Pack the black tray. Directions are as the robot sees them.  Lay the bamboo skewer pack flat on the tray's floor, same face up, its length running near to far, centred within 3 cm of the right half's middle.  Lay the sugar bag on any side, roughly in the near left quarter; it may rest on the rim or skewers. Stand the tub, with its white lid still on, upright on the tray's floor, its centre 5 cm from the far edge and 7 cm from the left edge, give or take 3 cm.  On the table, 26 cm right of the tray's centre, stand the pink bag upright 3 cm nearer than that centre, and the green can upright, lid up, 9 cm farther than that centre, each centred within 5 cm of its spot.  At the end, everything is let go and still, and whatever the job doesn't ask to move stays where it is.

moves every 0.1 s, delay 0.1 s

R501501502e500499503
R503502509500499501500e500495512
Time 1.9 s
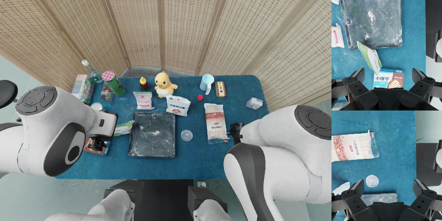C569 R566643269498600497493497400085e558556154 L441641280498600500490499401085e433557162

R506506520500498502500e499489525
R509510532500498503500e500485541
R513515539499498503500e501484551
R516519544500497504500e503486558
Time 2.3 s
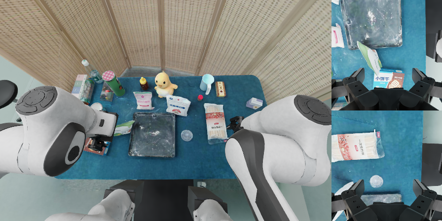C569 R569646278495600497496497400085e558553165 L441641280498600500490499401085e433557162

R521525548500497504500e506489565
R525533550501498504500e510495569
R528540549500498504500e514501573
R531546547501497504500e517508572
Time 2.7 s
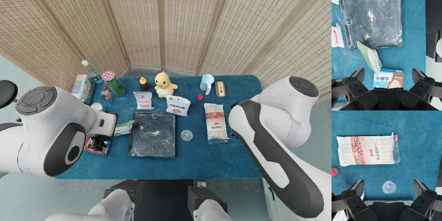C569 R578658297490599497499497400085e561549191 L441641280498600500490499401085e433557162

R534551543501498504500e521515569
R534555538502499504500e523520565
R534556531501498503500e524525558
R531554525501499502500e523527550
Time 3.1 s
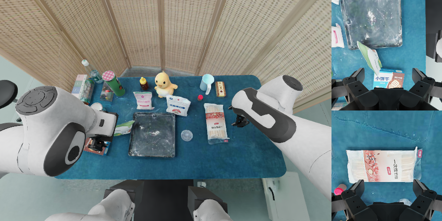C569 R592681313485599498502498400085e569556218 L441641280498600500490499401085e433557162

R526549520501499502500e521527541
R521542514e518524531
R517531509e514518521
R509517505e508511511
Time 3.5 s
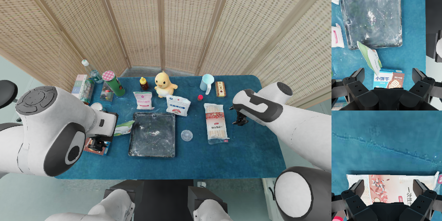C569 R603701320483599498503499400085e577565234 L441641280498600500490499401085e433557162

R502505504e502503504
R499499502
hold
hold
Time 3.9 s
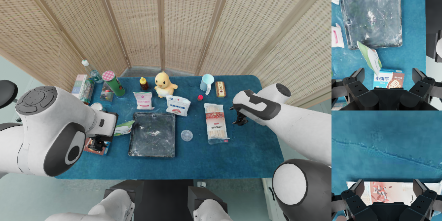C569 R604704321483599499503499400085e579568237 L441641280498600500490499401085e432557162

hold
L502500502e500499503
L508499509e498495510
L519497520501500498500e497490522
L530497531501499497500e497486535
L538498537501499496500e499484544
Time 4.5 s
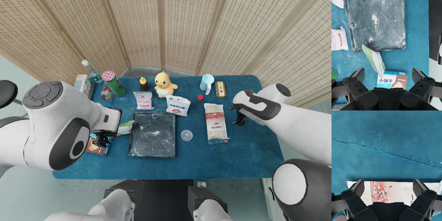C569 R604704321483599499503499400085e579568237 L446640285500600501490501401085e432555168

L547501542500499496500e501485552
L557504545500499496500e506487559
L566509547500498496500e512491565
L574515546500497495500e519496566
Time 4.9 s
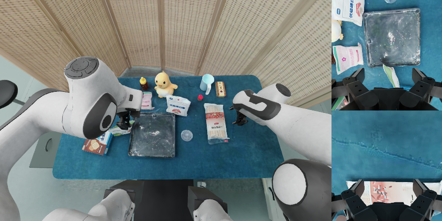C569 R604704321483599499503499400085e579568237 L467641303506600502492503400085e434550189

L581521543500498495500e526502566
L586528538499498495500e533509565
L590534531499497496500e539516560
L590539522499497496500e543522554
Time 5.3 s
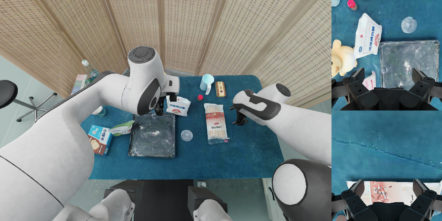C569 R604704321483599499503499400085e579568237 L502652320513599502495503400085e445552215

L589543514499497496500e547526545
L584545506499496496500e548530537
L576546502499496497500e545532530
L567543496499497498500e541532522
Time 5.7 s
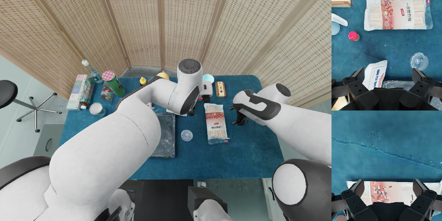C569 R604704321483599499503499400085e579568237 L539671324518598501500501400085e463562234

L557538492e536530516
L545532492499498498500e529525510
L532524494e521519506
L517514497e512511503
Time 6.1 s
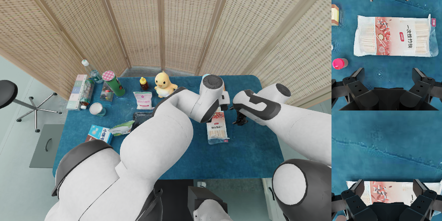C569 R604704321483599499503499400085e579568237 L561686320520598501503500400085e477574240

L506504499e504504501
hold
hold
hold
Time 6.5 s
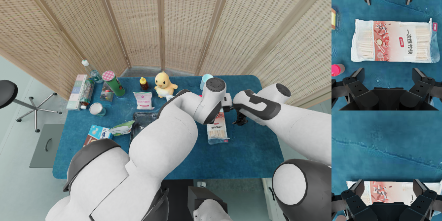C569 R604704321483599499503499400085e579568237 L564689320521598501503500400085e480576241

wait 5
R498511500501500502500 L499512501
R496522500501501504500 L498524501
R496531501501501505500 L499532502
R496529503501501505500 L500530501
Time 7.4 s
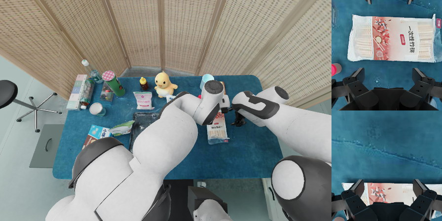C569 R603709320479598499503500400085e580570239 L563695320520598500503500400085e481578242

R497518504501501503500 L500526501
R499511503 L499527502
R499509502 L499529503
R498510502 L500529502
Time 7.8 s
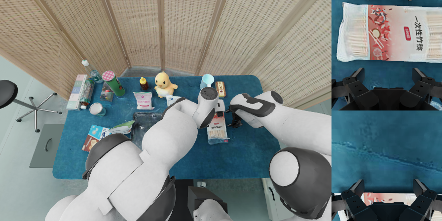C569 R602716320476597500502500400085e583574243 L562707320520598500503500400085e483584246

R496507502 L501523502
R494504502 L501518502
R492504502 L502512502
R490504502 L502510501
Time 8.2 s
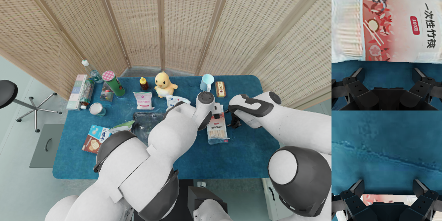C569 R601718321476597500502500400085e583575243 L562716320520598500503500400085e485589248

R500500500 L500500500
R500500500 L500500500
R503499500
hold
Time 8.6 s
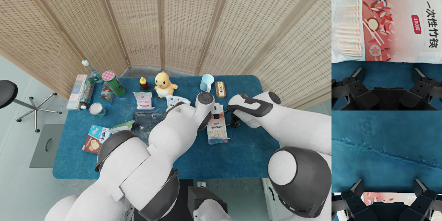C569 R601717321476597500502501400085e583575243 L562717320520598501503500400085e486590249

hold
hold
R498500501 L503501500
R496500501 L505501500
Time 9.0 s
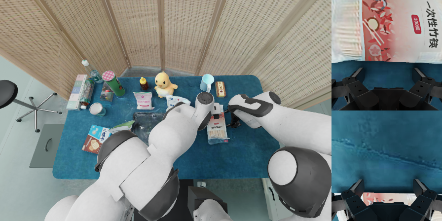C569 R600717321476597500502501400085e583575243 L562717320520598501503500400085e486590249

R495500501499499500500 L507501500
R496500500 L507501500
R498500500 L507501500
L507501500
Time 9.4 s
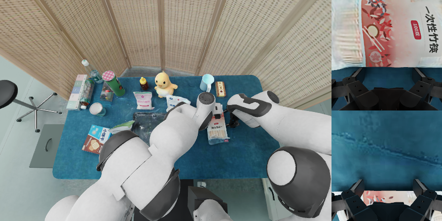C569 R599717321476597499503500400085e582575243 L564717320521598500503500400085e486590249

L506501500
L505501500
R497492500 L504493500
R498484500 L504485500
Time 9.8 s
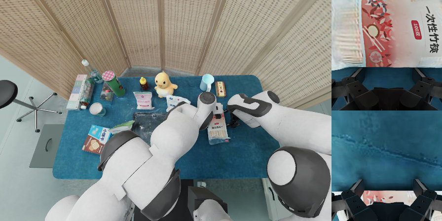C569 R599717321476597499503500400085e582574243 L564717320520598500503500400085e486590248

R497477500 L504477500
R497478499 L504474499
R497481498 L504477499
R497482499 L504479499
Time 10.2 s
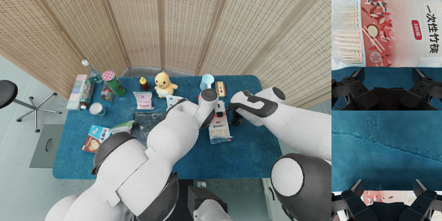C569 R599709321476597499503500400085e581570239 L564710320520598500503500400085e485587247

R497488499 L504486499
R497496499 L504494499
R497502499 L504500499
R498501500 L505498500
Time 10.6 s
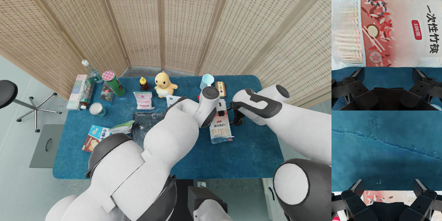C569 R599705321476597499503500400085e580568237 L564706320520598500503499400085e484584246

R498500501 L505496501
L505496500
L505496500
R498500500 L505497500
R497500500 L504497500
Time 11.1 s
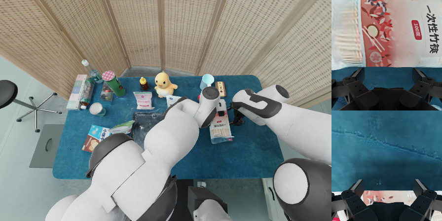C569 R599705321476597499503500400085e579568237 L564706320520598500503500400085e484584245

R497500500 L504497500
R497500500 L504497500
R498500500 L504497500
R498500500 L504497500
R489499487 L497497488500501500500
R481498475 L489496476
R475497468 L485495469
R475497470501501501500 L485494471501501498500
R476498471 L486495472
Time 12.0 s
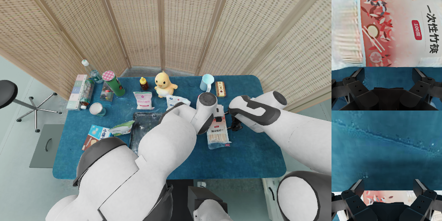C569 R594704311477597499502499400085e576564232 L558705311519598500502499400085e481578241

R477498471 L486495472501501499500
R473497474500501500500 L482495475
R469498477 L479495478500501499500
R468499480 L478496480
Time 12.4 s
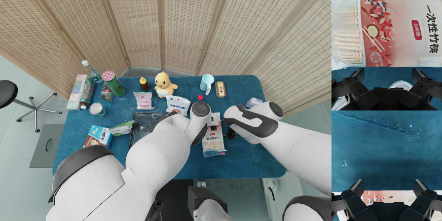C569 R585703300476597499501499400085e572558225 L550704300519598500501500400085e476570236

R466499485501501501500 L476496486500501498500
R465498489 L474495490
R463499492500501500500 L472496493501502499500
R462499495 L472496496
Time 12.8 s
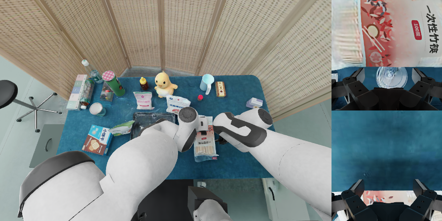C569 R572703294476597500499500400085e568556220 L537704294520598499499499400085e469565233

R463499499500501500500 L473497499
R463499501 L473497501
R462499500500501501500 L472497501500501499500
R462499499 L472497500
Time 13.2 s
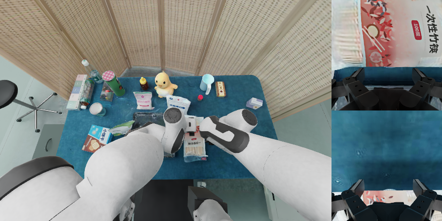C569 R558703293477597500498500400085e563555219 L523704294519598499498500400085e463561231

R463499500500502501500 L473497500500501499500
R463500501 L472497501
R463500502 L473497502500501499500
R463500503 L473498502
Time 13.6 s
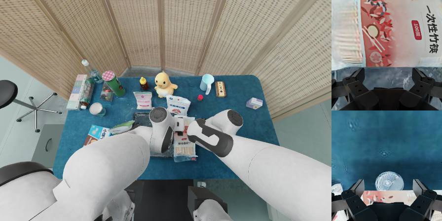C569 R544703293476597500497499400085e560555219 L509704294519598499496500400085e458558230

R463501505501501500500 L472498504
R463502507 L472499506500501499500
R463503508 L473499507
R463503510 L473500507
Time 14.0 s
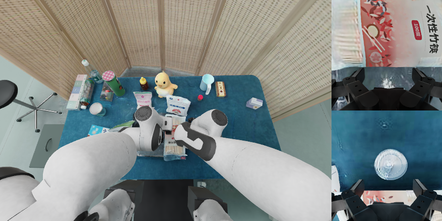C569 R529703294476597501496500400085e556556221 L494704296519598499495500400085e453557230

R464503511 L474499508
R465503511 L475499508
R478502507 L488499505
R487505505 L496506502
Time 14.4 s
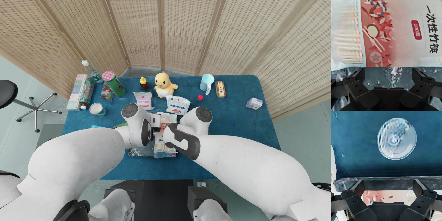C569 R516705297476597501496500400085e553558226 L481705300519598499495500400085e450557231

R490508504 L499511502
R485509506 L495514503
R487507506 L497510503
R493503504 L503507501
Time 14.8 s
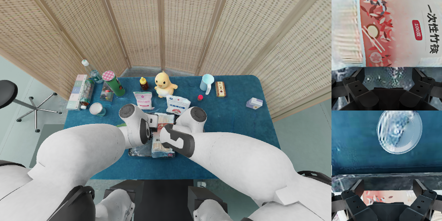C569 R513708298476597501496500400085e552560229 L477710300519598499495500400085e450559235

R497503503 L506507500
R497503503 L506507500
R496503503 L506506500
R496501504 L506503500
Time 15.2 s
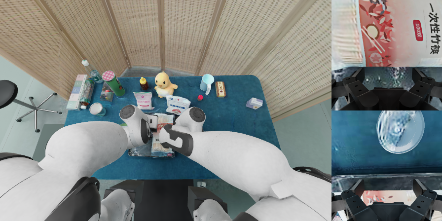C569 R512709298476597501496500400085e552561231 L477713301519598499495500400085e451560238

R496501503 L506504500
R496502503 L506505500
R496503503 L506504500
R496501504 L505501500
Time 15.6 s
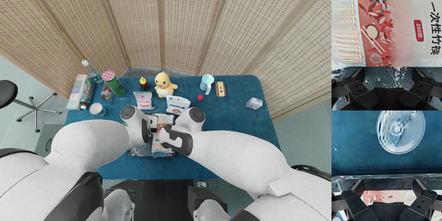C569 R512710298476597501496500400085e551562231 L477715301519598499495500400085e451561239

R496499504 L505498500
R496499503 L506498499
R497500502 L506498499
R497500502 L506498499
R497500502 L506498499
R497500502 L506498499
R497499502 L506498499
R497499502 L506498499
R497500502 L506498499
R497500502 L506498499
R497499502 L506498499
R497500502 L506498499
R500499502 L503498499
R504499502 L499498499
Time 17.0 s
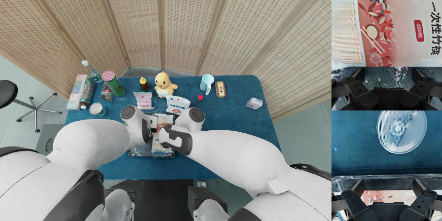C569 R512710299476597501496500400085e551562232 L477716301519598499495500400085e451562240

R507497502 L497494499
R509496502 L495490499
R505475504 L496474498
R501457505 L497462497
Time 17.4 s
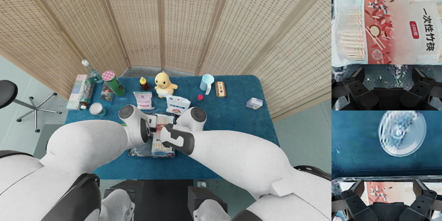C569 R513709299476597501496500400085e552561230 L477712301520598499495500400085e449560237

R493458509499500500500 L495457495
R489476510498500501500 L491464492499499502500
R486492515 L488469491499499504500
R492493513 L493478493
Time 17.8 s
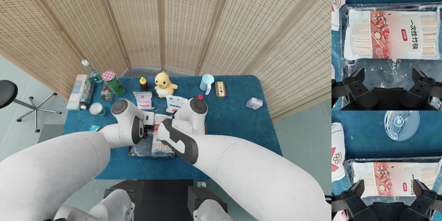C569 R509695302475597499496498400085e552556221 L475696300519598499496500400085e444553222

R489487512500500500500 L491477491
R485485514499500501500 L486476489499499502500
R481482519 L484467487500499503500
R488489515 L489475490
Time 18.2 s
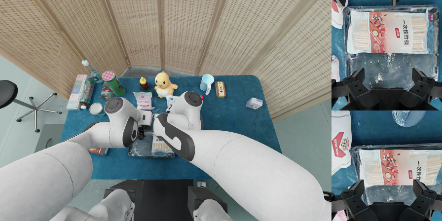C569 R502689307473596499497498400085e551557222 L471685297517599500496500400085e439550211

R489491514499501500500 L489480490499500503500
R487488516499501501500 L487477490499500503500
R482482522499500501500 L485466489500499503500
R489488516 L489475489
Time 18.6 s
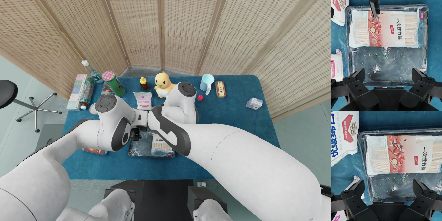C569 R495684312472596497496496400085e550558224 L467674294513599500496500400085e435549198

R491490516499500501500 L489481489499499503500
R490488520 L488477490499499503500
R486482525499500501500 L485466489500500503500
R491488518 L488475490
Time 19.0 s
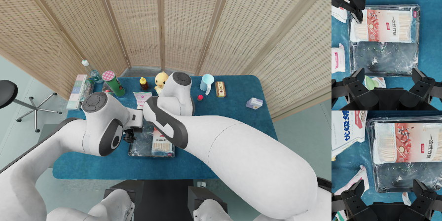C569 R489678318470595496497495400085e549560227 L463663290510599500497501400085e431550186

R494490519499500501500 L489480490499499502500
R494488523 L488477491499499503500
R490483529498500501500 L485466489499499504500
R494488521 L489476490
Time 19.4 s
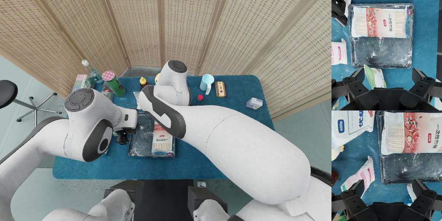C569 R484672326469595494497493400085e548562231 L458652287507600500498501400085e429552176

R496490521 L489480491
R495488524500501501500 L487477490500500502500
R492483528 L485467488500500503500
R496488522499500501500 L489476490
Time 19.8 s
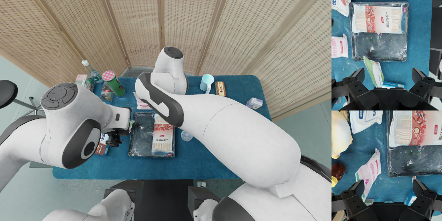C569 R479666334467594493497492400085e547566236 L454641283505600501498501400085e428555168

R498492517 L492485493499499502500
R498493516 L491487494
R498492517500500500500 L491483493499499502500
R500494514 L492486494
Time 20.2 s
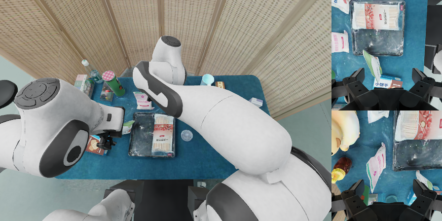C569 R477662340467594492498491400085e546570240 L451633281502600501499501400085e427557163

R501496512 L495492496
R501497510 L495494496
R501497509500501500500 L495493496500500501500
R502497509 L495493496
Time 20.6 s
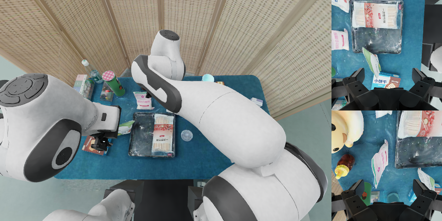C569 R475660343466594491498490401085e545572243 L449629279501600500499500400085e427558161

R502497509 L496494496
R501497509500500500500 L495494496
R502499507 L495496497499500501500
R504500506 L496499497
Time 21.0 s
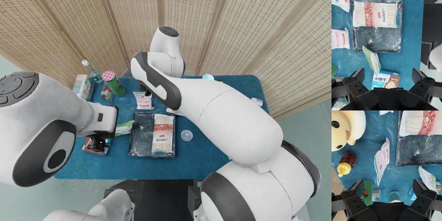C569 R474658345466593491498489401085e545573244 L448626279501600500499500400085e427559160

R505501504 L498501498
R504500504 L499501499
R504501504
R504501504
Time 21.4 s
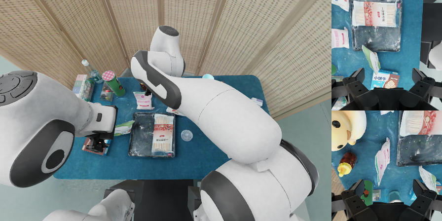C569 R474658346466593491498489401085e545574245 L448626278500600500499500400085e427559160

R503501502
hold
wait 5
R496513505500500500492
R492527510500500500492
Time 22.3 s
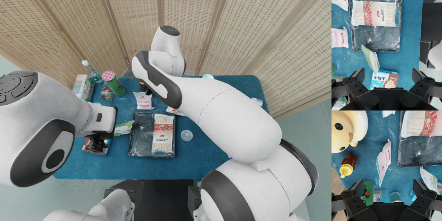C569 R475659346466594491498490401084e545575246 L448626278500600500499500400085e427559160

R488535513500500500494
R488534511500499500491
R489529508500499500491
R492522506500500500492
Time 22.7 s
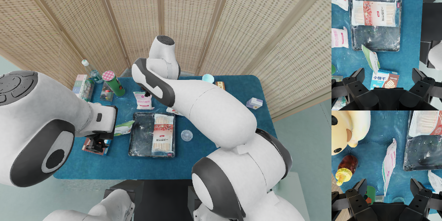C569 R471673350466594491498489401072e542582251 L448626278500600500499500400085e427559160

R491523503500500500491
R490524499500500500492
R488529498500500500486
R489531499500501500492
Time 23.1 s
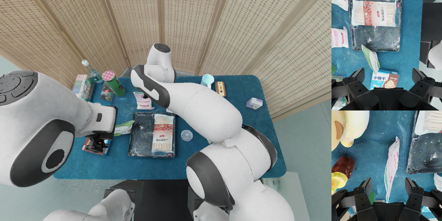C569 R467683350466593490499489401058e540587254 L448626278500600500499500400085e427559160

R493521499500501500486
R495512500500500500492
R497504500500500499460
R499502501500500499460
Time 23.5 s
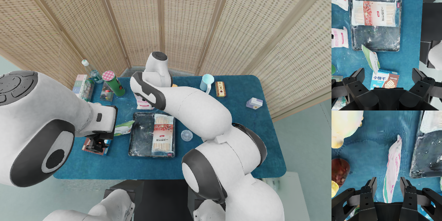C569 R464691350466593490498489401040e538591256 L448626278500600500499500400085e427559160

R500500501500500500462
R500500500500500500471
R500501500500500500480
R500501500500500500487
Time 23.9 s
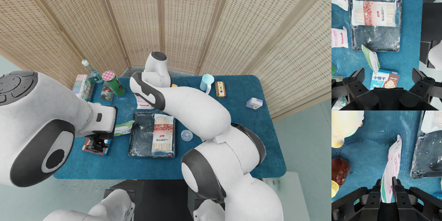C569 R464691350466594491498489401012e538591256 L448626278500600500499500400085e427559160

R508489494500500500489
R516476487500500500490
R529466476500500500490
R534465470
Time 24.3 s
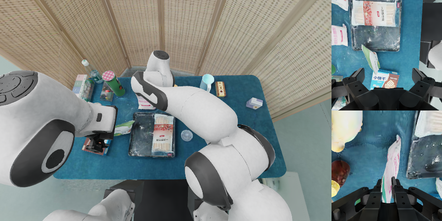C569 R469685347467594491498489401010e540585253 L448626278500600500499500400085e427559160

R536472467
R535473470
R534470470
R534468469
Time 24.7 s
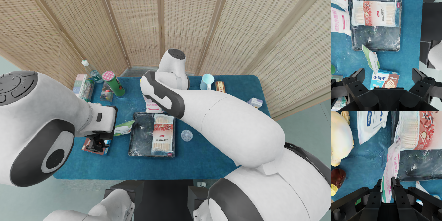C569 R484673335467594491498489401010e548569239 L448626278500600500499500400085e427559160

R533468469
R533468470
R532468470
R533467470
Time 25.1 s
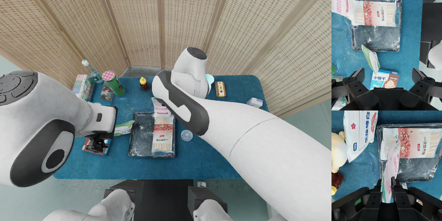C569 R499660324467594491498489401010e553558224 L448626278500600500499500400085e427559160

R519481482
R505494494
R495504502
R497501502
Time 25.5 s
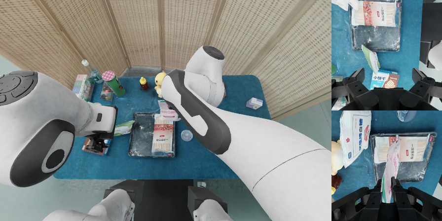C569 R506654317466594490499489401010e555553214 L448626278500600500499500400085e427559160

R499496500
R500496499
hold
hold
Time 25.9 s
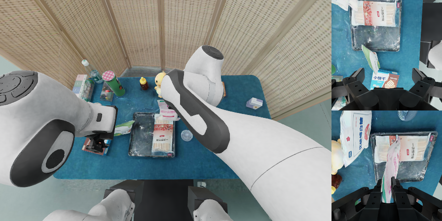C569 R505653318466594491499489401010e555553214 L448626278500600500499500400085e427559160

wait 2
R509508492500492500491
R520517484500484500491
R518513488500490500491
R516511490500490500491
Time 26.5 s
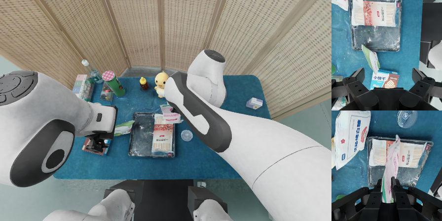C569 R510658314467593486511489401010e555553214 L448626278500600500499500400085e427559160

R516512485501484500491
R515513487500490500491
R518513489500490500491
R518513486501484500491
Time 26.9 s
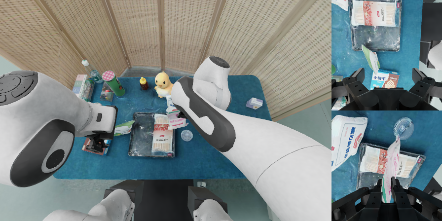C569 R516663309470593481528489404010e556553214 L448626278500600500499500400085e427559160

R515511487500489499491
R517512489501490499491
R518513486501484500491
R515512487499489499491
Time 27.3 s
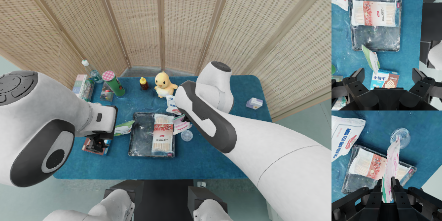C569 R523668304474593476546490412010e557553214 L448626278500600500499500400085e427559160

R517513490500490500491
R519514487501484500491
R516513488500489499491
R517512489500489499491
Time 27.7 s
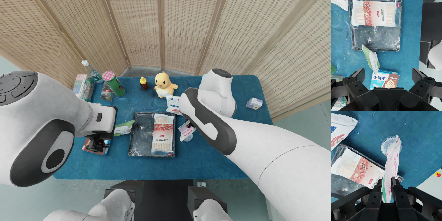C569 R530674298479593471561489422010e558553214 L448626278500600500499500400085e427559160

R518513488501484500491
R515512487499490500491
R517513489500490500491
R517512490501486500491
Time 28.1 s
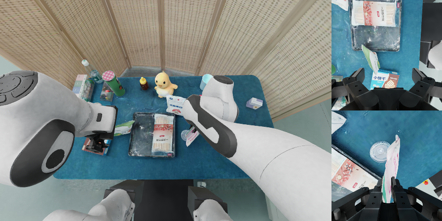C569 R537679293484593468574490433010e558553214 L448626278500600500499500400085e427559160

R516513488500489499491
R513513492501493499491
R509510495501494499491
R509512494500494499491
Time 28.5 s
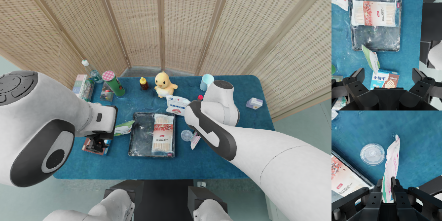C569 R542683289489593466583490444009e559553214 L448626278500600500499500400085e427559160

R508510495500495500491
R507508497500497500491
R505504498
R503505500
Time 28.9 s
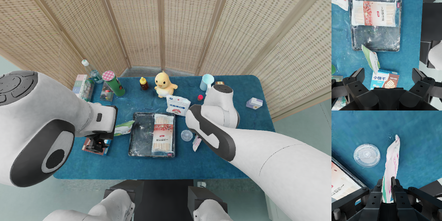C569 R545687287491593465585490449009e559553215 L448626278500600500499500400085e427559160

R501507501
R501507501
R501507500
R501506501
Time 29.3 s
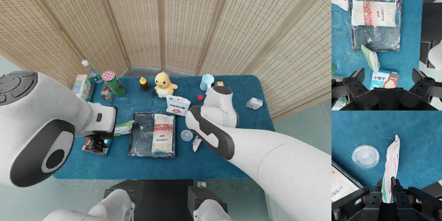C569 R545689287491593465585490449009e559554217 L448626278500600500499500400085e427559160

R501505500
R501503501
hold
hold
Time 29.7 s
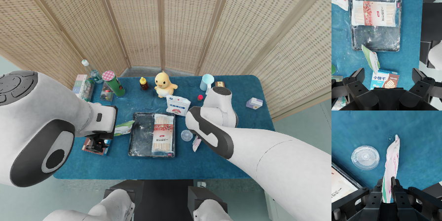C569 R545690287491593465585490449009e560554217 L448626278500600500499500400085e427559160

R501500501501499500540
R501500501501499500540
R501500500500499500539
R501501499500499499531
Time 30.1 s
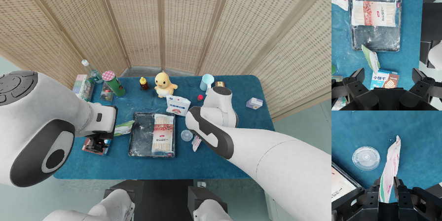C569 R545690287491593466586490450025e560554217 L448626278500600500499500400085e427559160

R501491503500500500522
R501481508500500500514
R501465514500500500505
R500457518
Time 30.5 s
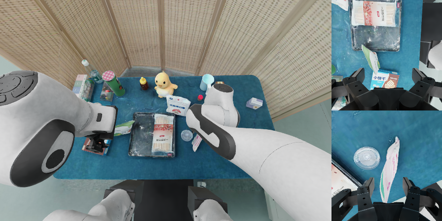C569 R546685289491594466586490450051e559554216 L448626278500600500499500400085e427559160

R495461523499502500506
R489470527499503499506
R486485528500509498511
R486494525501515496507
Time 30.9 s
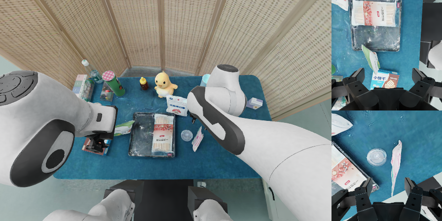C569 R543670299491594467583489446058e559553215 L448626278500600500499500400085e427559160

R489499522502517495511
R488501524502517495506
R486502524502517495513
R488503524502517495507
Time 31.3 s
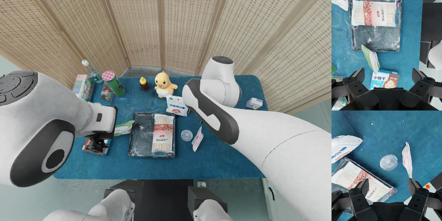C569 R538670309490595472566485426070e559555220 L448626278500600500499500400085e427559160

R488502524502517495512
R488501523502517495506
R488502524502516495506
R489502524502516495500
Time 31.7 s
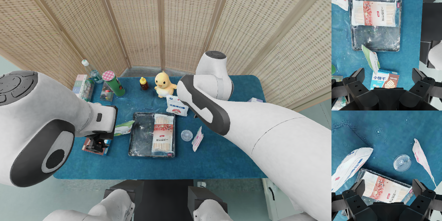C569 R533670319490597478543484411084e558558225 L448626278500600500499500400085e427559160

R489502525502517495500
R489502525502517495500
R488502524502517495500
R488502524502517495500
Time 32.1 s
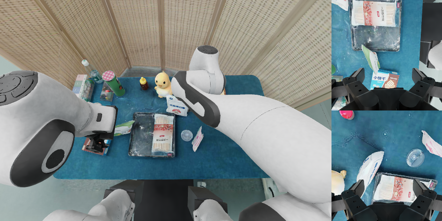C569 R528671329492598483517485403085e556561231 L448626278500600500499500400085e427559160

R490502522501515495500
R491502518501512496500
R493501515501510497500
R497500508501505498500
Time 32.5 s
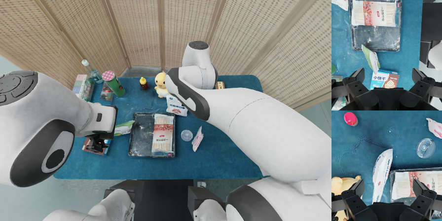C569 R524672337495599487495487401085e554565236 L448626278500600500499500400085e427559160

R497500507500504498500
R497501507500506498500
R495501509500505498500
R496501507500504498500
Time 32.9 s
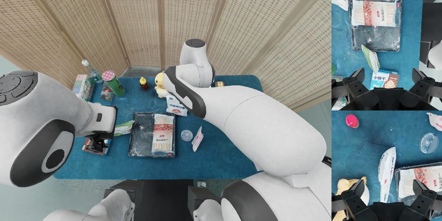C569 R522672340496599488487488402085e553566238 L448626278500600500499500400085e427559160

R497500507500505498500
R497500507501505498500
R497500506501504499500
R498501503
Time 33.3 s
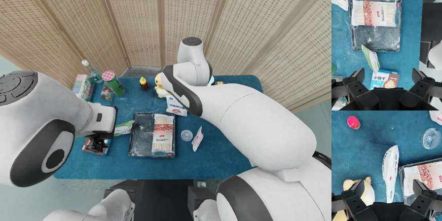C569 R521672342498599490480489403085e552568240 L448626278500600500499500400085e427559160

hold
hold
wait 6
R500511498500499500493
R500523496500499500493
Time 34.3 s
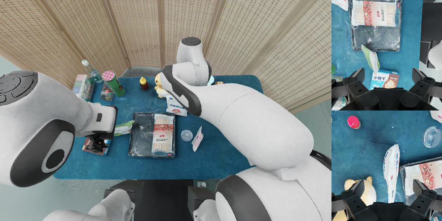C569 R521673343498599490479490403084e551569240 L448626278500600500499500400085e427559160

R499531495500500500488
R499529496500500500492
R500523497500500499488
R500522497500499499493
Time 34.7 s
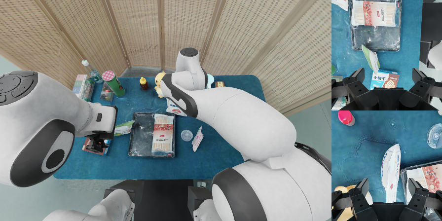C569 R520684341498599489479489403069e551571243 L448626278500600500499500400085e427559160

R500518498500500500488
R500513498500500500492
R500504499501500500460
R499500499501500500460
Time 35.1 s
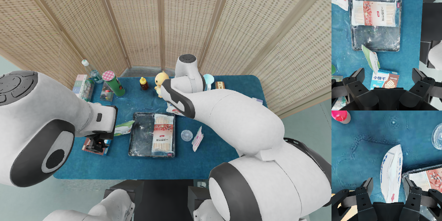C569 R520691341498599489480489403053e550573245 L448626278500600500499500400085e427559160

R500499499500500500460
R501499498500500500460
R501499499500500500467
R501499499500500500474
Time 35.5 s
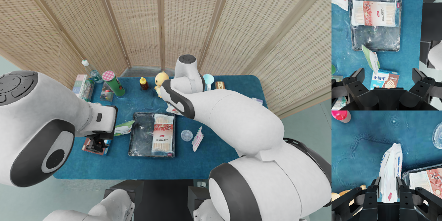C569 R520691341498599490480490403025e550573245 L448626278500600500499500400085e427559160

R501488499500500500475
R501477499500500500475
R500462499500500500475
R499457499
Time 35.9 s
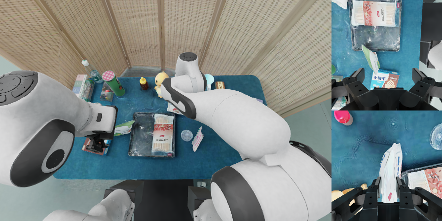C569 R521685340498600490480490403025e550571243 L448626278500600500499500400085e427559160

R498458500
R499460500
R498476500
R499491499
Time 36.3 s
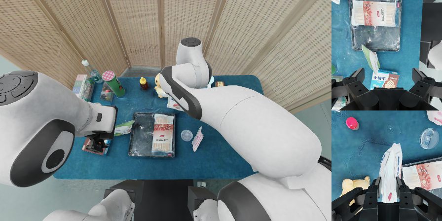C569 R521669340499600490480490403025e551566238 L448626278500600500499500400085e427559160

R499503500
R499501501
R498497502
R498497501
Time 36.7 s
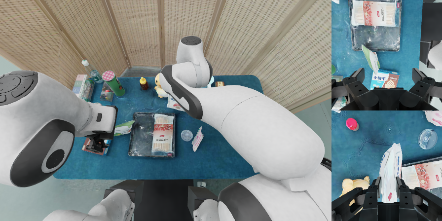C569 R521669340498599490480490403025e551566237 L448626278500600500499500400085e427559160

hold
hold
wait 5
R491504488493500501490
R481508476486499502490
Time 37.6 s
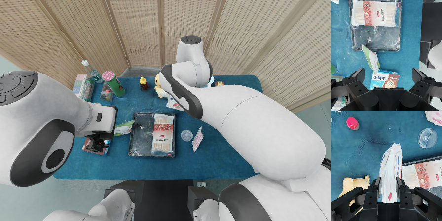C569 R520669339498599488480488403025e551566238 L448626278500600500499500400085e427559160

R481507480488499502490
R483507485490499502490
R484507478487499502490
R484507479488499502490
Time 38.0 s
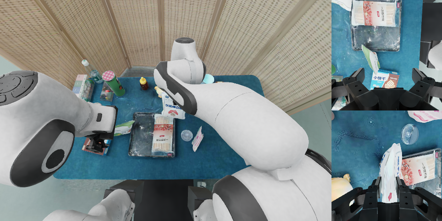C569 R513672330495595470482470406025e550569241 L448626278500600500499500400085e427559160

R482508484489499502490
R482507478487499502490
R483506480488499502490
R483508483489500501490
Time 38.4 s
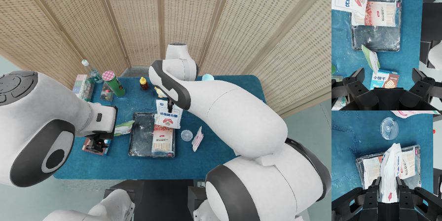C569 R505675320493588453485452413025e548574246 L448626278500600500499500400085e427559160

R482507477486500502490
R484507480488499501490
R483508483489499501490
R482506477486499502490
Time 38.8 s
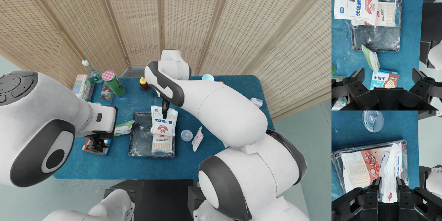C569 R498678312492579439488438422025e546580251 L448626278500600500499500400085e427559160

R483506480488500502490
R483510483490500501490
R482506477487499501490
R483505479488499501490
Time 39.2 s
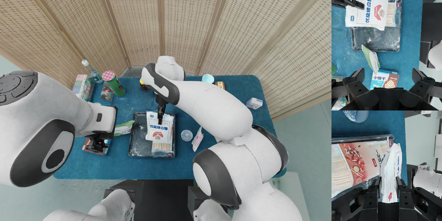C569 R491680303490566425491425435025e544586255 L448626278500600500499500400085e427559160

R482509483488499501490
R482507478486500502490
R484506480488500501490
R484513482492500501490
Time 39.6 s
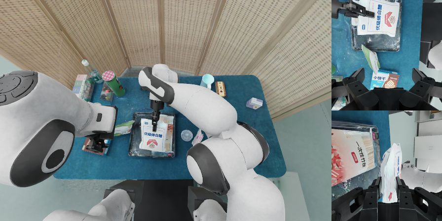C569 R484683293490550414494414450025e541595259 L448626278500600500499500400085e427559160

R483512480491499501490
R483513479491499501490
R484523490496500499490
R486526499
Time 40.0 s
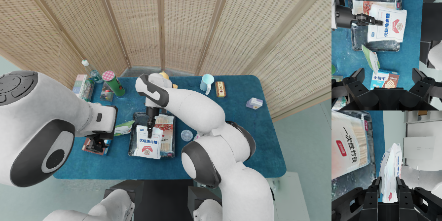C569 R477689286490540409496409460025e538602261 L448626278500600500499500400085e427559160

R485526502
R485526501
R491517502
R497508502
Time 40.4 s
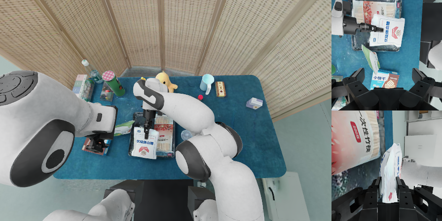C569 R471699286489540409496409460024e535610263 L448626278500600500499500400085e427559160

R500504500
R499506499
R499510502504499499527
R501512507509499498527
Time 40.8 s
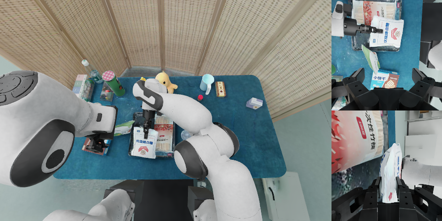C569 R470702287489541410496409459025e534612263 L448626278500600500499500400085e427559160

R503509511510499498530
R504508512507500498521
R504510515505500498513
R504511518504500498505
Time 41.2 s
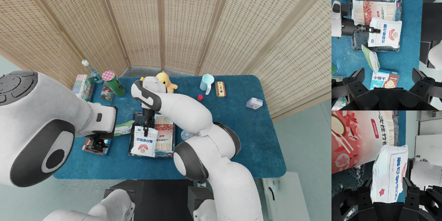C569 R471704292490552415495414449052e533610262 L448626278500600500499500400085e427559160

R502507518503499499500
R503505518503499498500
R504495520
R503485521
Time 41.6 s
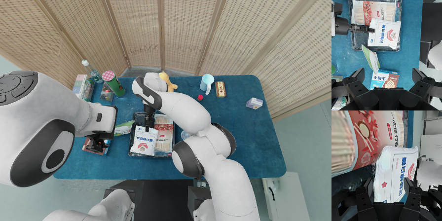C569 R472705300490556417495417445055e533615263 L448626278500600500499500400085e427559160

R502467515503500498500
R502457508508500498500
R506457492506499498515
R512465482502500498515
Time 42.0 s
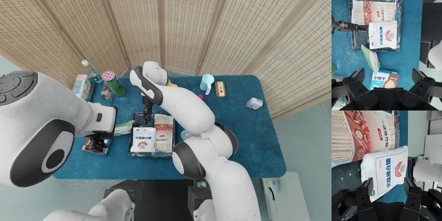C569 R472688306491561421494421439057e533610262 L448626278500600500499500400085e427559160

R515477479499501499527
R514475481500501500518
R507481488501500500515
R501497495500500500509
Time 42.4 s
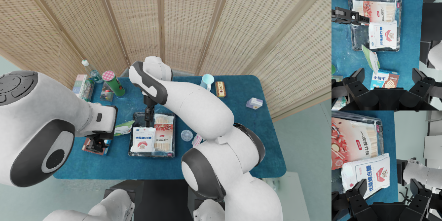C569 R478674299491561422494421439080e538592256 L448626278500600500499500400085e427559160

R499511500
R500509501
hold
hold
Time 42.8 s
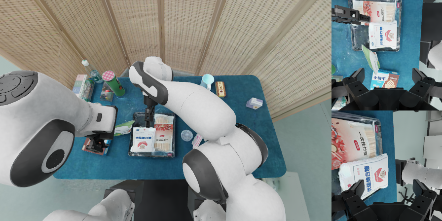C569 R478675299491561421494421439085e538591256 L448626278500600500499500400085e427559160

R500504498
R501504500
hold
hold
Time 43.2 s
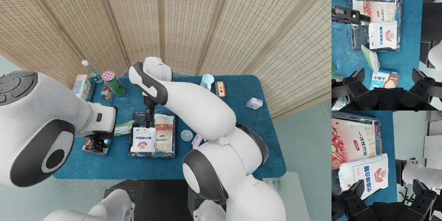C569 R478675298491561421493421439085e538590256 L448626278500600500499500400085e427559160

hold
R505498503501500500500e502496498
R521493512504501501500e511488496
R544485523508503503500e523476491
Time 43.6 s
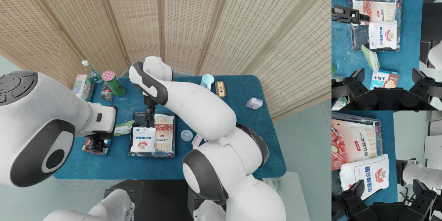C569 R479675300491562422493422438085e540589255 L448626278500600500499500400085e427559160

R568478530512505505500e535464483
R589473531515505506500e540457474
R604470525518505505500e541454465
R618467516519505503500e540453454
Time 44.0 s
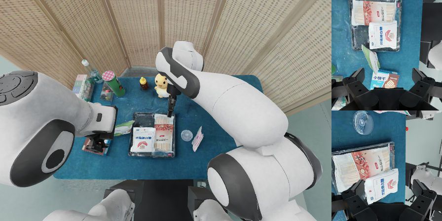C569 R510665314482575436494434425085e553576247 L448626278500600500499500400085e427559160

R629465501520504501500e535454443
R634465485521504499500e527458435
R632466467521503497500e516463427
R625468449519502495500e503470424
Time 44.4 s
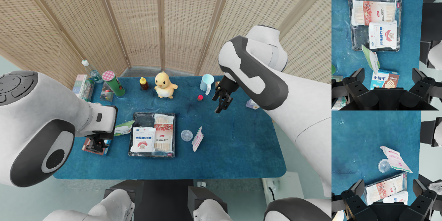C569 R567649314478590463489460409085e566558224 L448626278500600500499500400085e427559160

R613472436517502493500e490478427
R597477427516502492500e479486431
R580482423514501491500e471492438
R563486424511500491500e466498448
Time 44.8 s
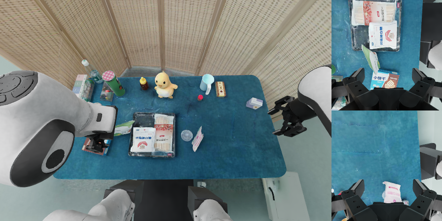C569 R614636287486598487483485403085e563549195 L448626278500600500499500400085e427559160

R547491433508499491500e466503461
R533495445506500492500e470505471
R521498459504500494500e476505480
R510500477502499497500e486503490
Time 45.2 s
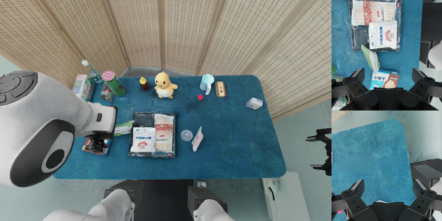C569 R633631260498600499482499402085e550550178 L448626278500600500499500400085e427559160

R503501493e495501497
hold
hold
hold
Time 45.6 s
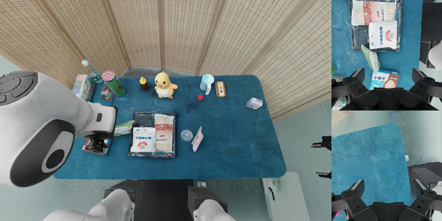C569 R635631257500600500482500402085e547551176 L448626278500600500499500400085e427559160

hold
L498501503500499501500e502499502
L493503512501498502500e506495509
L485508525501496503500e511489521
L478513537500495504500e516483534
L471518545500494506500e517481546
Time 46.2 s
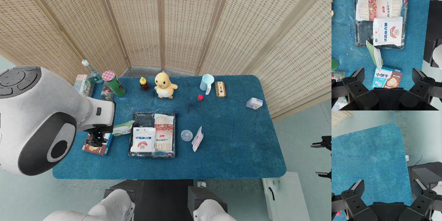C569 R635631257500600500482500402085e547551176 L443629285497600501503501400085e429556166

L464523551500494506500e516482554
L457529553500494506500e513486560
L450537555500494506500e509490567
L446544553499494507500e503496571
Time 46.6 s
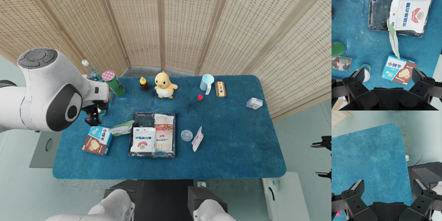C569 R635631257500600500482500402085e547551176 L427640305489599500513501401085e434550189

L444550548499495506500e496502572
L442554542499496505500e490509570
L442557534499496503500e484515564
L445559527499497502500e480519559
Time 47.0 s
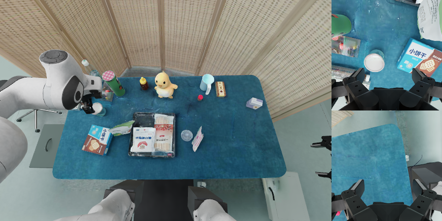C569 R635631257500600500482500402085e547551176 L402662324482598497521501402085e432552218

L451557520499498502500e477522551
L459551513500498501500e477522540
L468542509e480520531
L476531505500499500500e484516521
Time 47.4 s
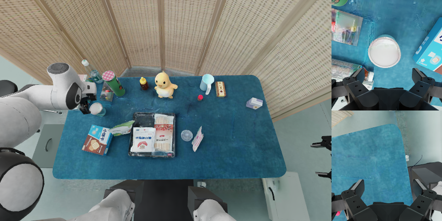C569 R635631257500600500482500402085e547551176 L382686330480598495524500403085e423560237

L486518503e490510512
L496505502e497504504
hold
hold
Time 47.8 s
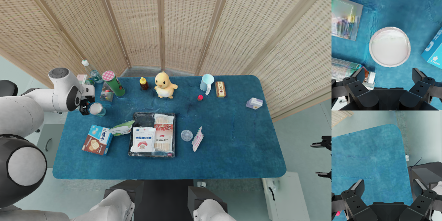C569 R635631257500600500482500402085e547551176 L377693331480598495525500403085e419564243

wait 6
L500511500
L501522499
L502529500
L503527501
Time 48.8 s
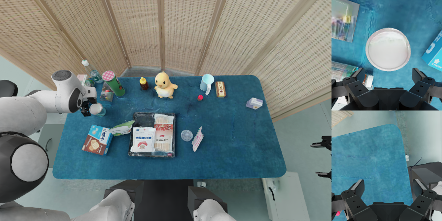C569 R635631257500600500482500402085e547551176 L378698330480598494525499403085e418565245

L507515503
L512509504
L513504505
L511503504
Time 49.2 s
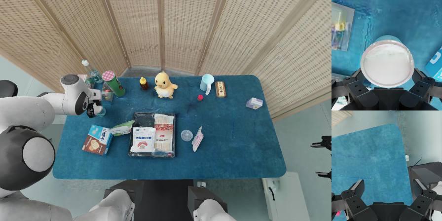C569 R635631257500600500482500402085e547551176 L381704331480598495525500403085e418568248

L508503503
L507502503
L505502502500500500485
L502501501500500500485
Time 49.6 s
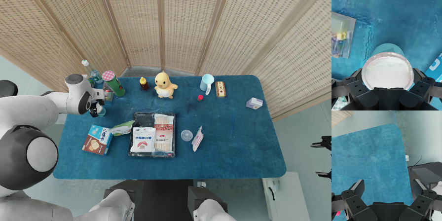C569 R635631257500600500482500402085e547551176 L385705332480598495525500403083e419568249

L499501501500500500488
L499501500500500500490
L499501500500500500490
L500501500500500500490
L509489499
L519477498
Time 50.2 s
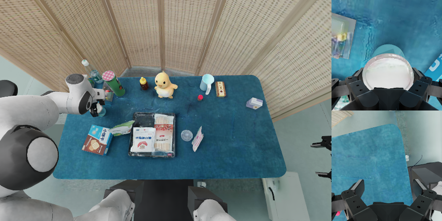C569 R635631257500600500482500402085e547551176 L385704332480598495525500403079e420567248

L535467495
L543467493
L545472491
L542472492
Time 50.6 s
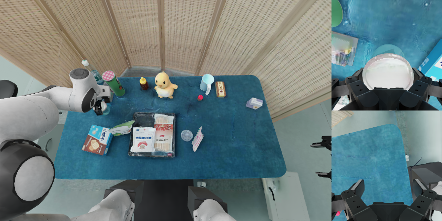C569 R635631257500600500482500402085e547551176 L399693331480598495525500403079e426561240

L541470492
L543470492
L544471492
L543471492
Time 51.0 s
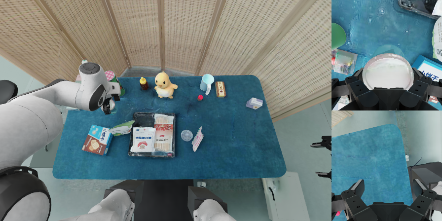C569 R635631257500600500482500402085e547551176 L417681328480598495525500403079e432556232

L525483495
L507495498
L496504500
hold
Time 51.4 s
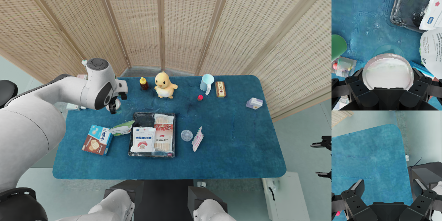C569 R635631257500600500482500402085e547551176 L425675327480598494525500403079e435554227

L503498500
L502498500
hold
hold
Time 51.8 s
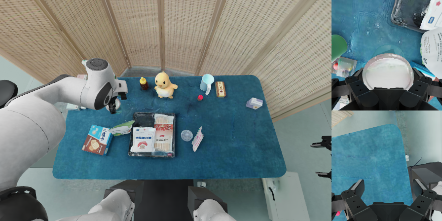C569 R635631257500600500482500402085e547551176 L425675327480598495525500403079e435554227

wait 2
L513506503
L527511506
L537516510
L523511508
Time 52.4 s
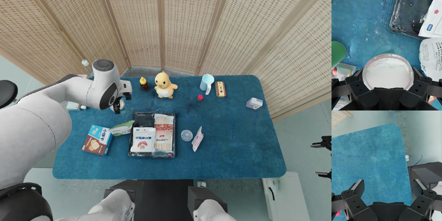C569 R635631257500600500482500402085e547551176 L433678328480598495525500403079e435555229

L517510505
L523511502
L535516503
L524511503
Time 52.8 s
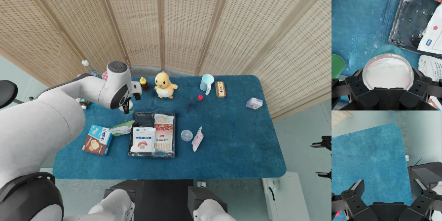C569 R635631257500600500482500402085e547551176 L443683329480598494525500403079e437557234

L518510499
L521511494
L533517490
L523512494
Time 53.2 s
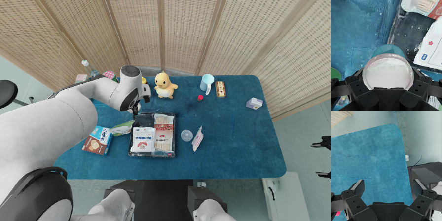C569 R635631257500600500482500402085e547551176 L454688328480598494525499403079e439559237

L515512492
L516514487
L526521481
L519514489
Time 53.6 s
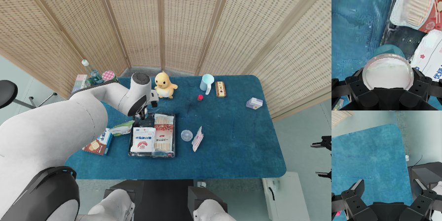C569 R635631257500600500482500402085e547551176 L463694323480598494525499403079e442560239

L502514494
L491519493
L494520492
L499514496
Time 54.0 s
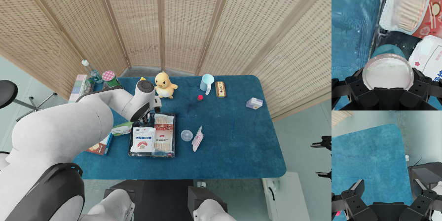C569 R635631257500600500482500402085e547551176 L464701318480598494525499403079e443561240

L499505502
L498506501
L499505500500500500514
L500502501500500500506
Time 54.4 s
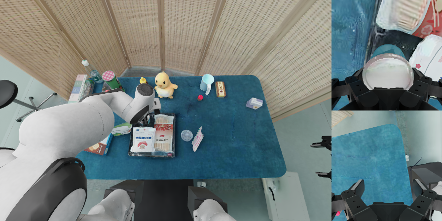C569 R635631257500600500482500402085e547551176 L463704318480598494525499403079e443562242

L501500501500500500506
hold
L502493500
L504486501
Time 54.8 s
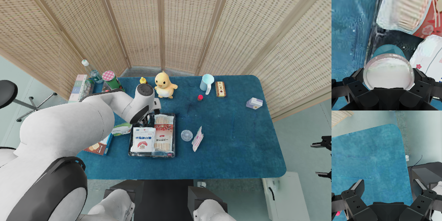C569 R635631257500600500482500402085e547551176 L463704318480598494525500403085e443561242

L506471501
L508464501
L505454500
L501450500
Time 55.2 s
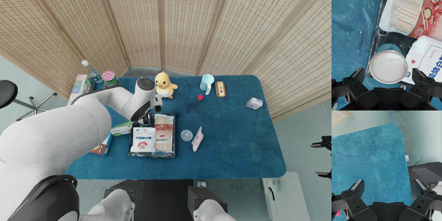C569 R635631257500600500482500402085e547551176 L466691319480598495525500403085e443558235

L498447499
L500447499
L501471499
L501493499
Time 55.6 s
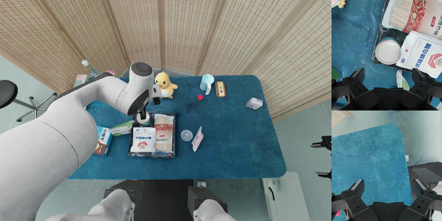C569 R635631257500600500482500402085e547551176 L466670319480598495525500403085e442553223

L500508500
L500504501
L500498501
hold
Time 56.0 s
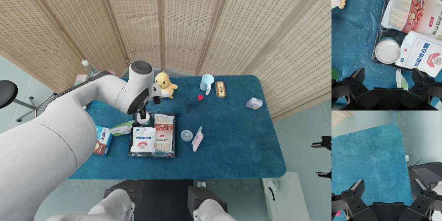C569 R635631257500600500482500402085e547551176 L466670319480598494525499403085e442553222

hold
hold
L497499507502496499500e499501503
L489496525505485496500e496503511
L476492549508471492500e493507522
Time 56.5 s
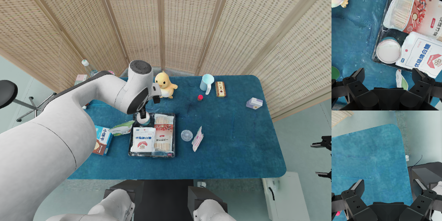C569 R635631257500600500482500402085e547551176 L465669321482598495531502405085e442553224

L460490568510460490500e489511532
L445488577512454489500e486514536
L434486576513452489500e484516534
L425485569512453490500e483516531
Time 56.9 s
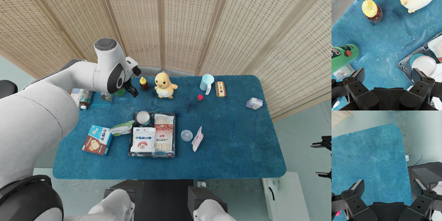C569 R635631257500600500482500402085e547551176 L445664348496600506582507443085e436557234

L427487557510459491500e485516527
L442490543509468493500e488514521
L465494525506481496500e493508512
L489498509502494499500e498503504
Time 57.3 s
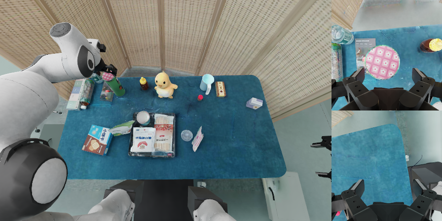C569 R635631257500600500482500402085e547551176 L415659369500598520600501496085e430563244

L502499502
L503500501
L499500500
hold
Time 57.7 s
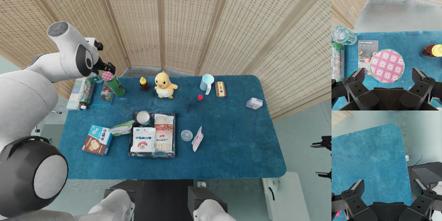C569 R635631257500600500482500402085e547551176 L414659370500598521600500499085e430563244

hold
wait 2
L500514502
L500527505
L499536507
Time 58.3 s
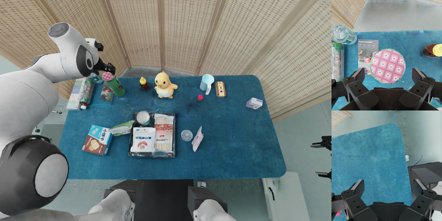C569 R635631257500600500482500402085e547551176 L414662371500598520600500499085e430564246

L499532507
L499520504
L500513504
L500505502500500500479
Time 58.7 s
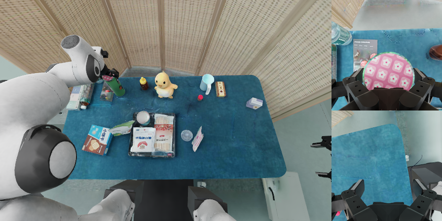C569 R635631257500600500482500402085e547551176 L414674373500598520600500499085e429568251

L500501501500500500479
L500499500500500500482
L500499500500500500490
L500499500500500500491
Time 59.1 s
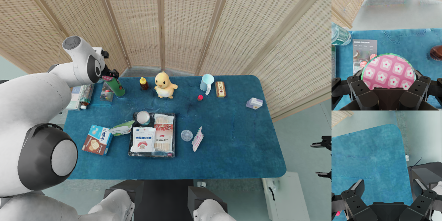C569 R635631257500600500482500402085e547551176 L414675373500598520600500499073e429568251

L500499500500500500491
L505488492
L510476484
L517469471
L521472464
L522477461
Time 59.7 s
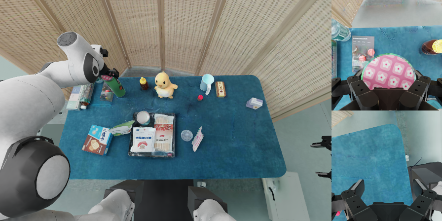C569 R635631257500600500482500402085e547551176 L419665366501598520600500499073e431562243

L522476462
L520474463
L521475462
L512486478
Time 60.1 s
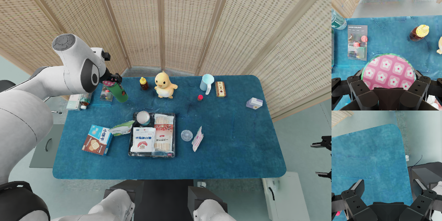C569 R635631257500600500482500402085e547551176 L429654350501598520600500499073e434554227

L503497493
L496504503
L498502503
L501498500
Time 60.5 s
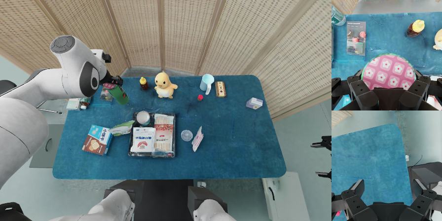C569 R635631257500600500482500402085e547551176 L430652347500598520600500499073e435552222

hold
hold
hold
hold
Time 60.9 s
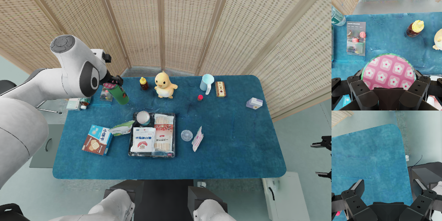C569 R635631257500600500482500402085e547551176 L431652347500598520600500499073e435552222

hold
L506500501500502500490e501500500
L522502503500508500490e503501503
L547504505500517500490e507502507
L569507506499525500490e511504512
L585509503499531499490e515506515
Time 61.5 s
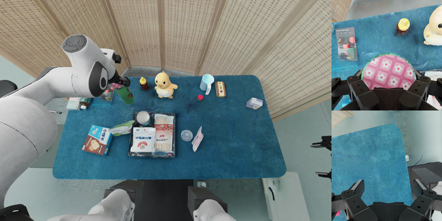C569 R635631257500600500482500402085e547551176 L444653347503598520598501480073e437553223

L595510496498535499490e519507515
L603510487498538499490e523507514
L607511479499539500490e526508512
L607511471500540499490e528509510
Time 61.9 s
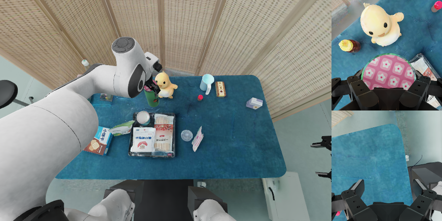C569 R635631257500600500482500402085e547551176 L487657344512598514573500431073e446555228

L601512464500539499490e528509507
L592511459499536498490e528509505
L579510459499531499490e526508502
L563508462500526499490e522507500
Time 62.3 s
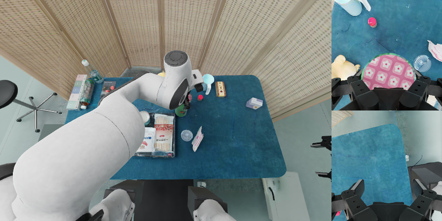C569 R635631257500600500482500402085e547551176 L529662327519598505524500403073e457558231

L545506471500520499490e516505499
L524503483499511499490e509503500
L507502496499504499490e504502501
L499500502
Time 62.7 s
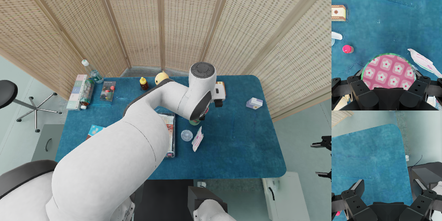C569 R635631257500600500482500402085e547551176 L546664317520598500500500400073e463560230

hold
hold
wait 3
L501514500
L501528500
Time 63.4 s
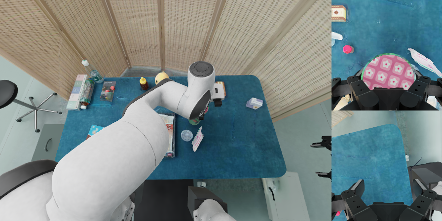C569 R635631257500600500482500402085e547551176 L546665317521598499499500400073e463561231

L501527501
L501514500
L501501500
L500504499
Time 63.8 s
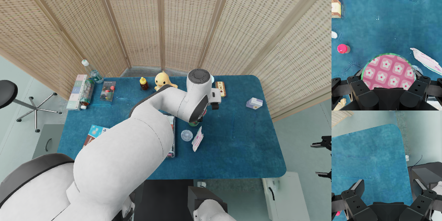C569 R635631257500600500482500402085e547551176 L546673317521598500499500400073e466563233

L499506499500500500514
L500502501500500500512
L501499501500500500512
hold
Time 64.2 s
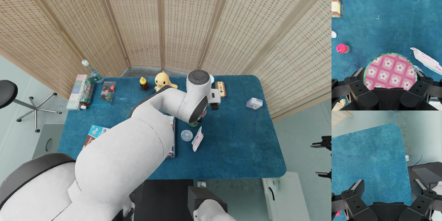C569 R635631257500600500482500402085e547551176 L546674317521598500499500400083e466563233

L498494499
L496487499
L493472500
L491464500
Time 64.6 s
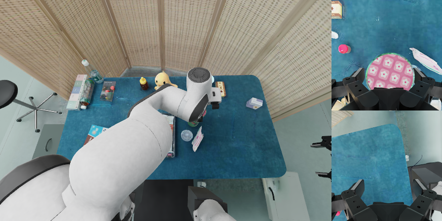C569 R635631257500600500482500402085e547551176 L545670317521598499499500400085e464562232

L489460494
L488460488
L486460485
L486460486
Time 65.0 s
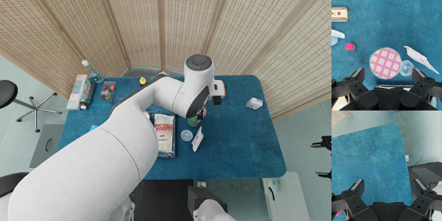C569 R635631257500600500482500402085e547551176 L541653314521598499499500400085e458557225

L491478492
L497496498
L500507501
L501503502
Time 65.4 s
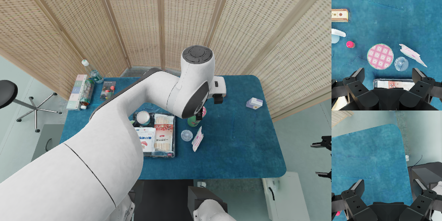C569 R635631257500600500482500402085e547551176 L538645311521598499499499400085e453554220

L500498500
hold
hold
hold
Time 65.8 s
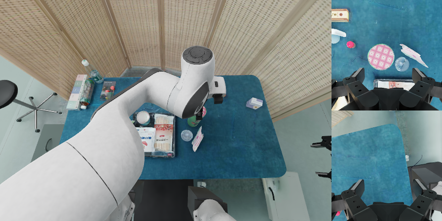C569 R635631257500600500482500402085e547551176 L538645311521598499499500400085e454554220

hold
hold
hold
hold
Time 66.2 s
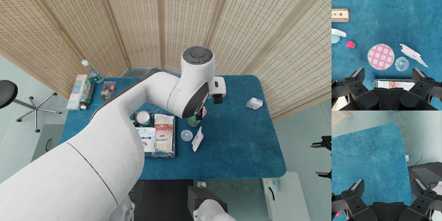C569 R635631257500600500482500402085e547551176 L538645311521598499499500400085e454554220

hold
hold
hold
hold
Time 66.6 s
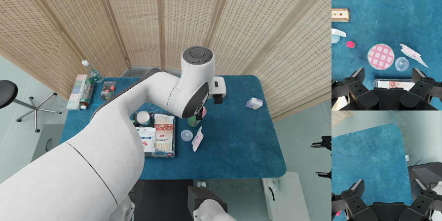C569 R635631257500600500482500402085e547551176 L538645311521598499499500400085e454554220

hold
hold
hold
hold
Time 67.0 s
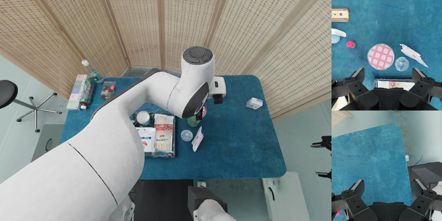C569 R635631257500600500482500402085e547551176 L538645311521598499499500400085e454554220

done
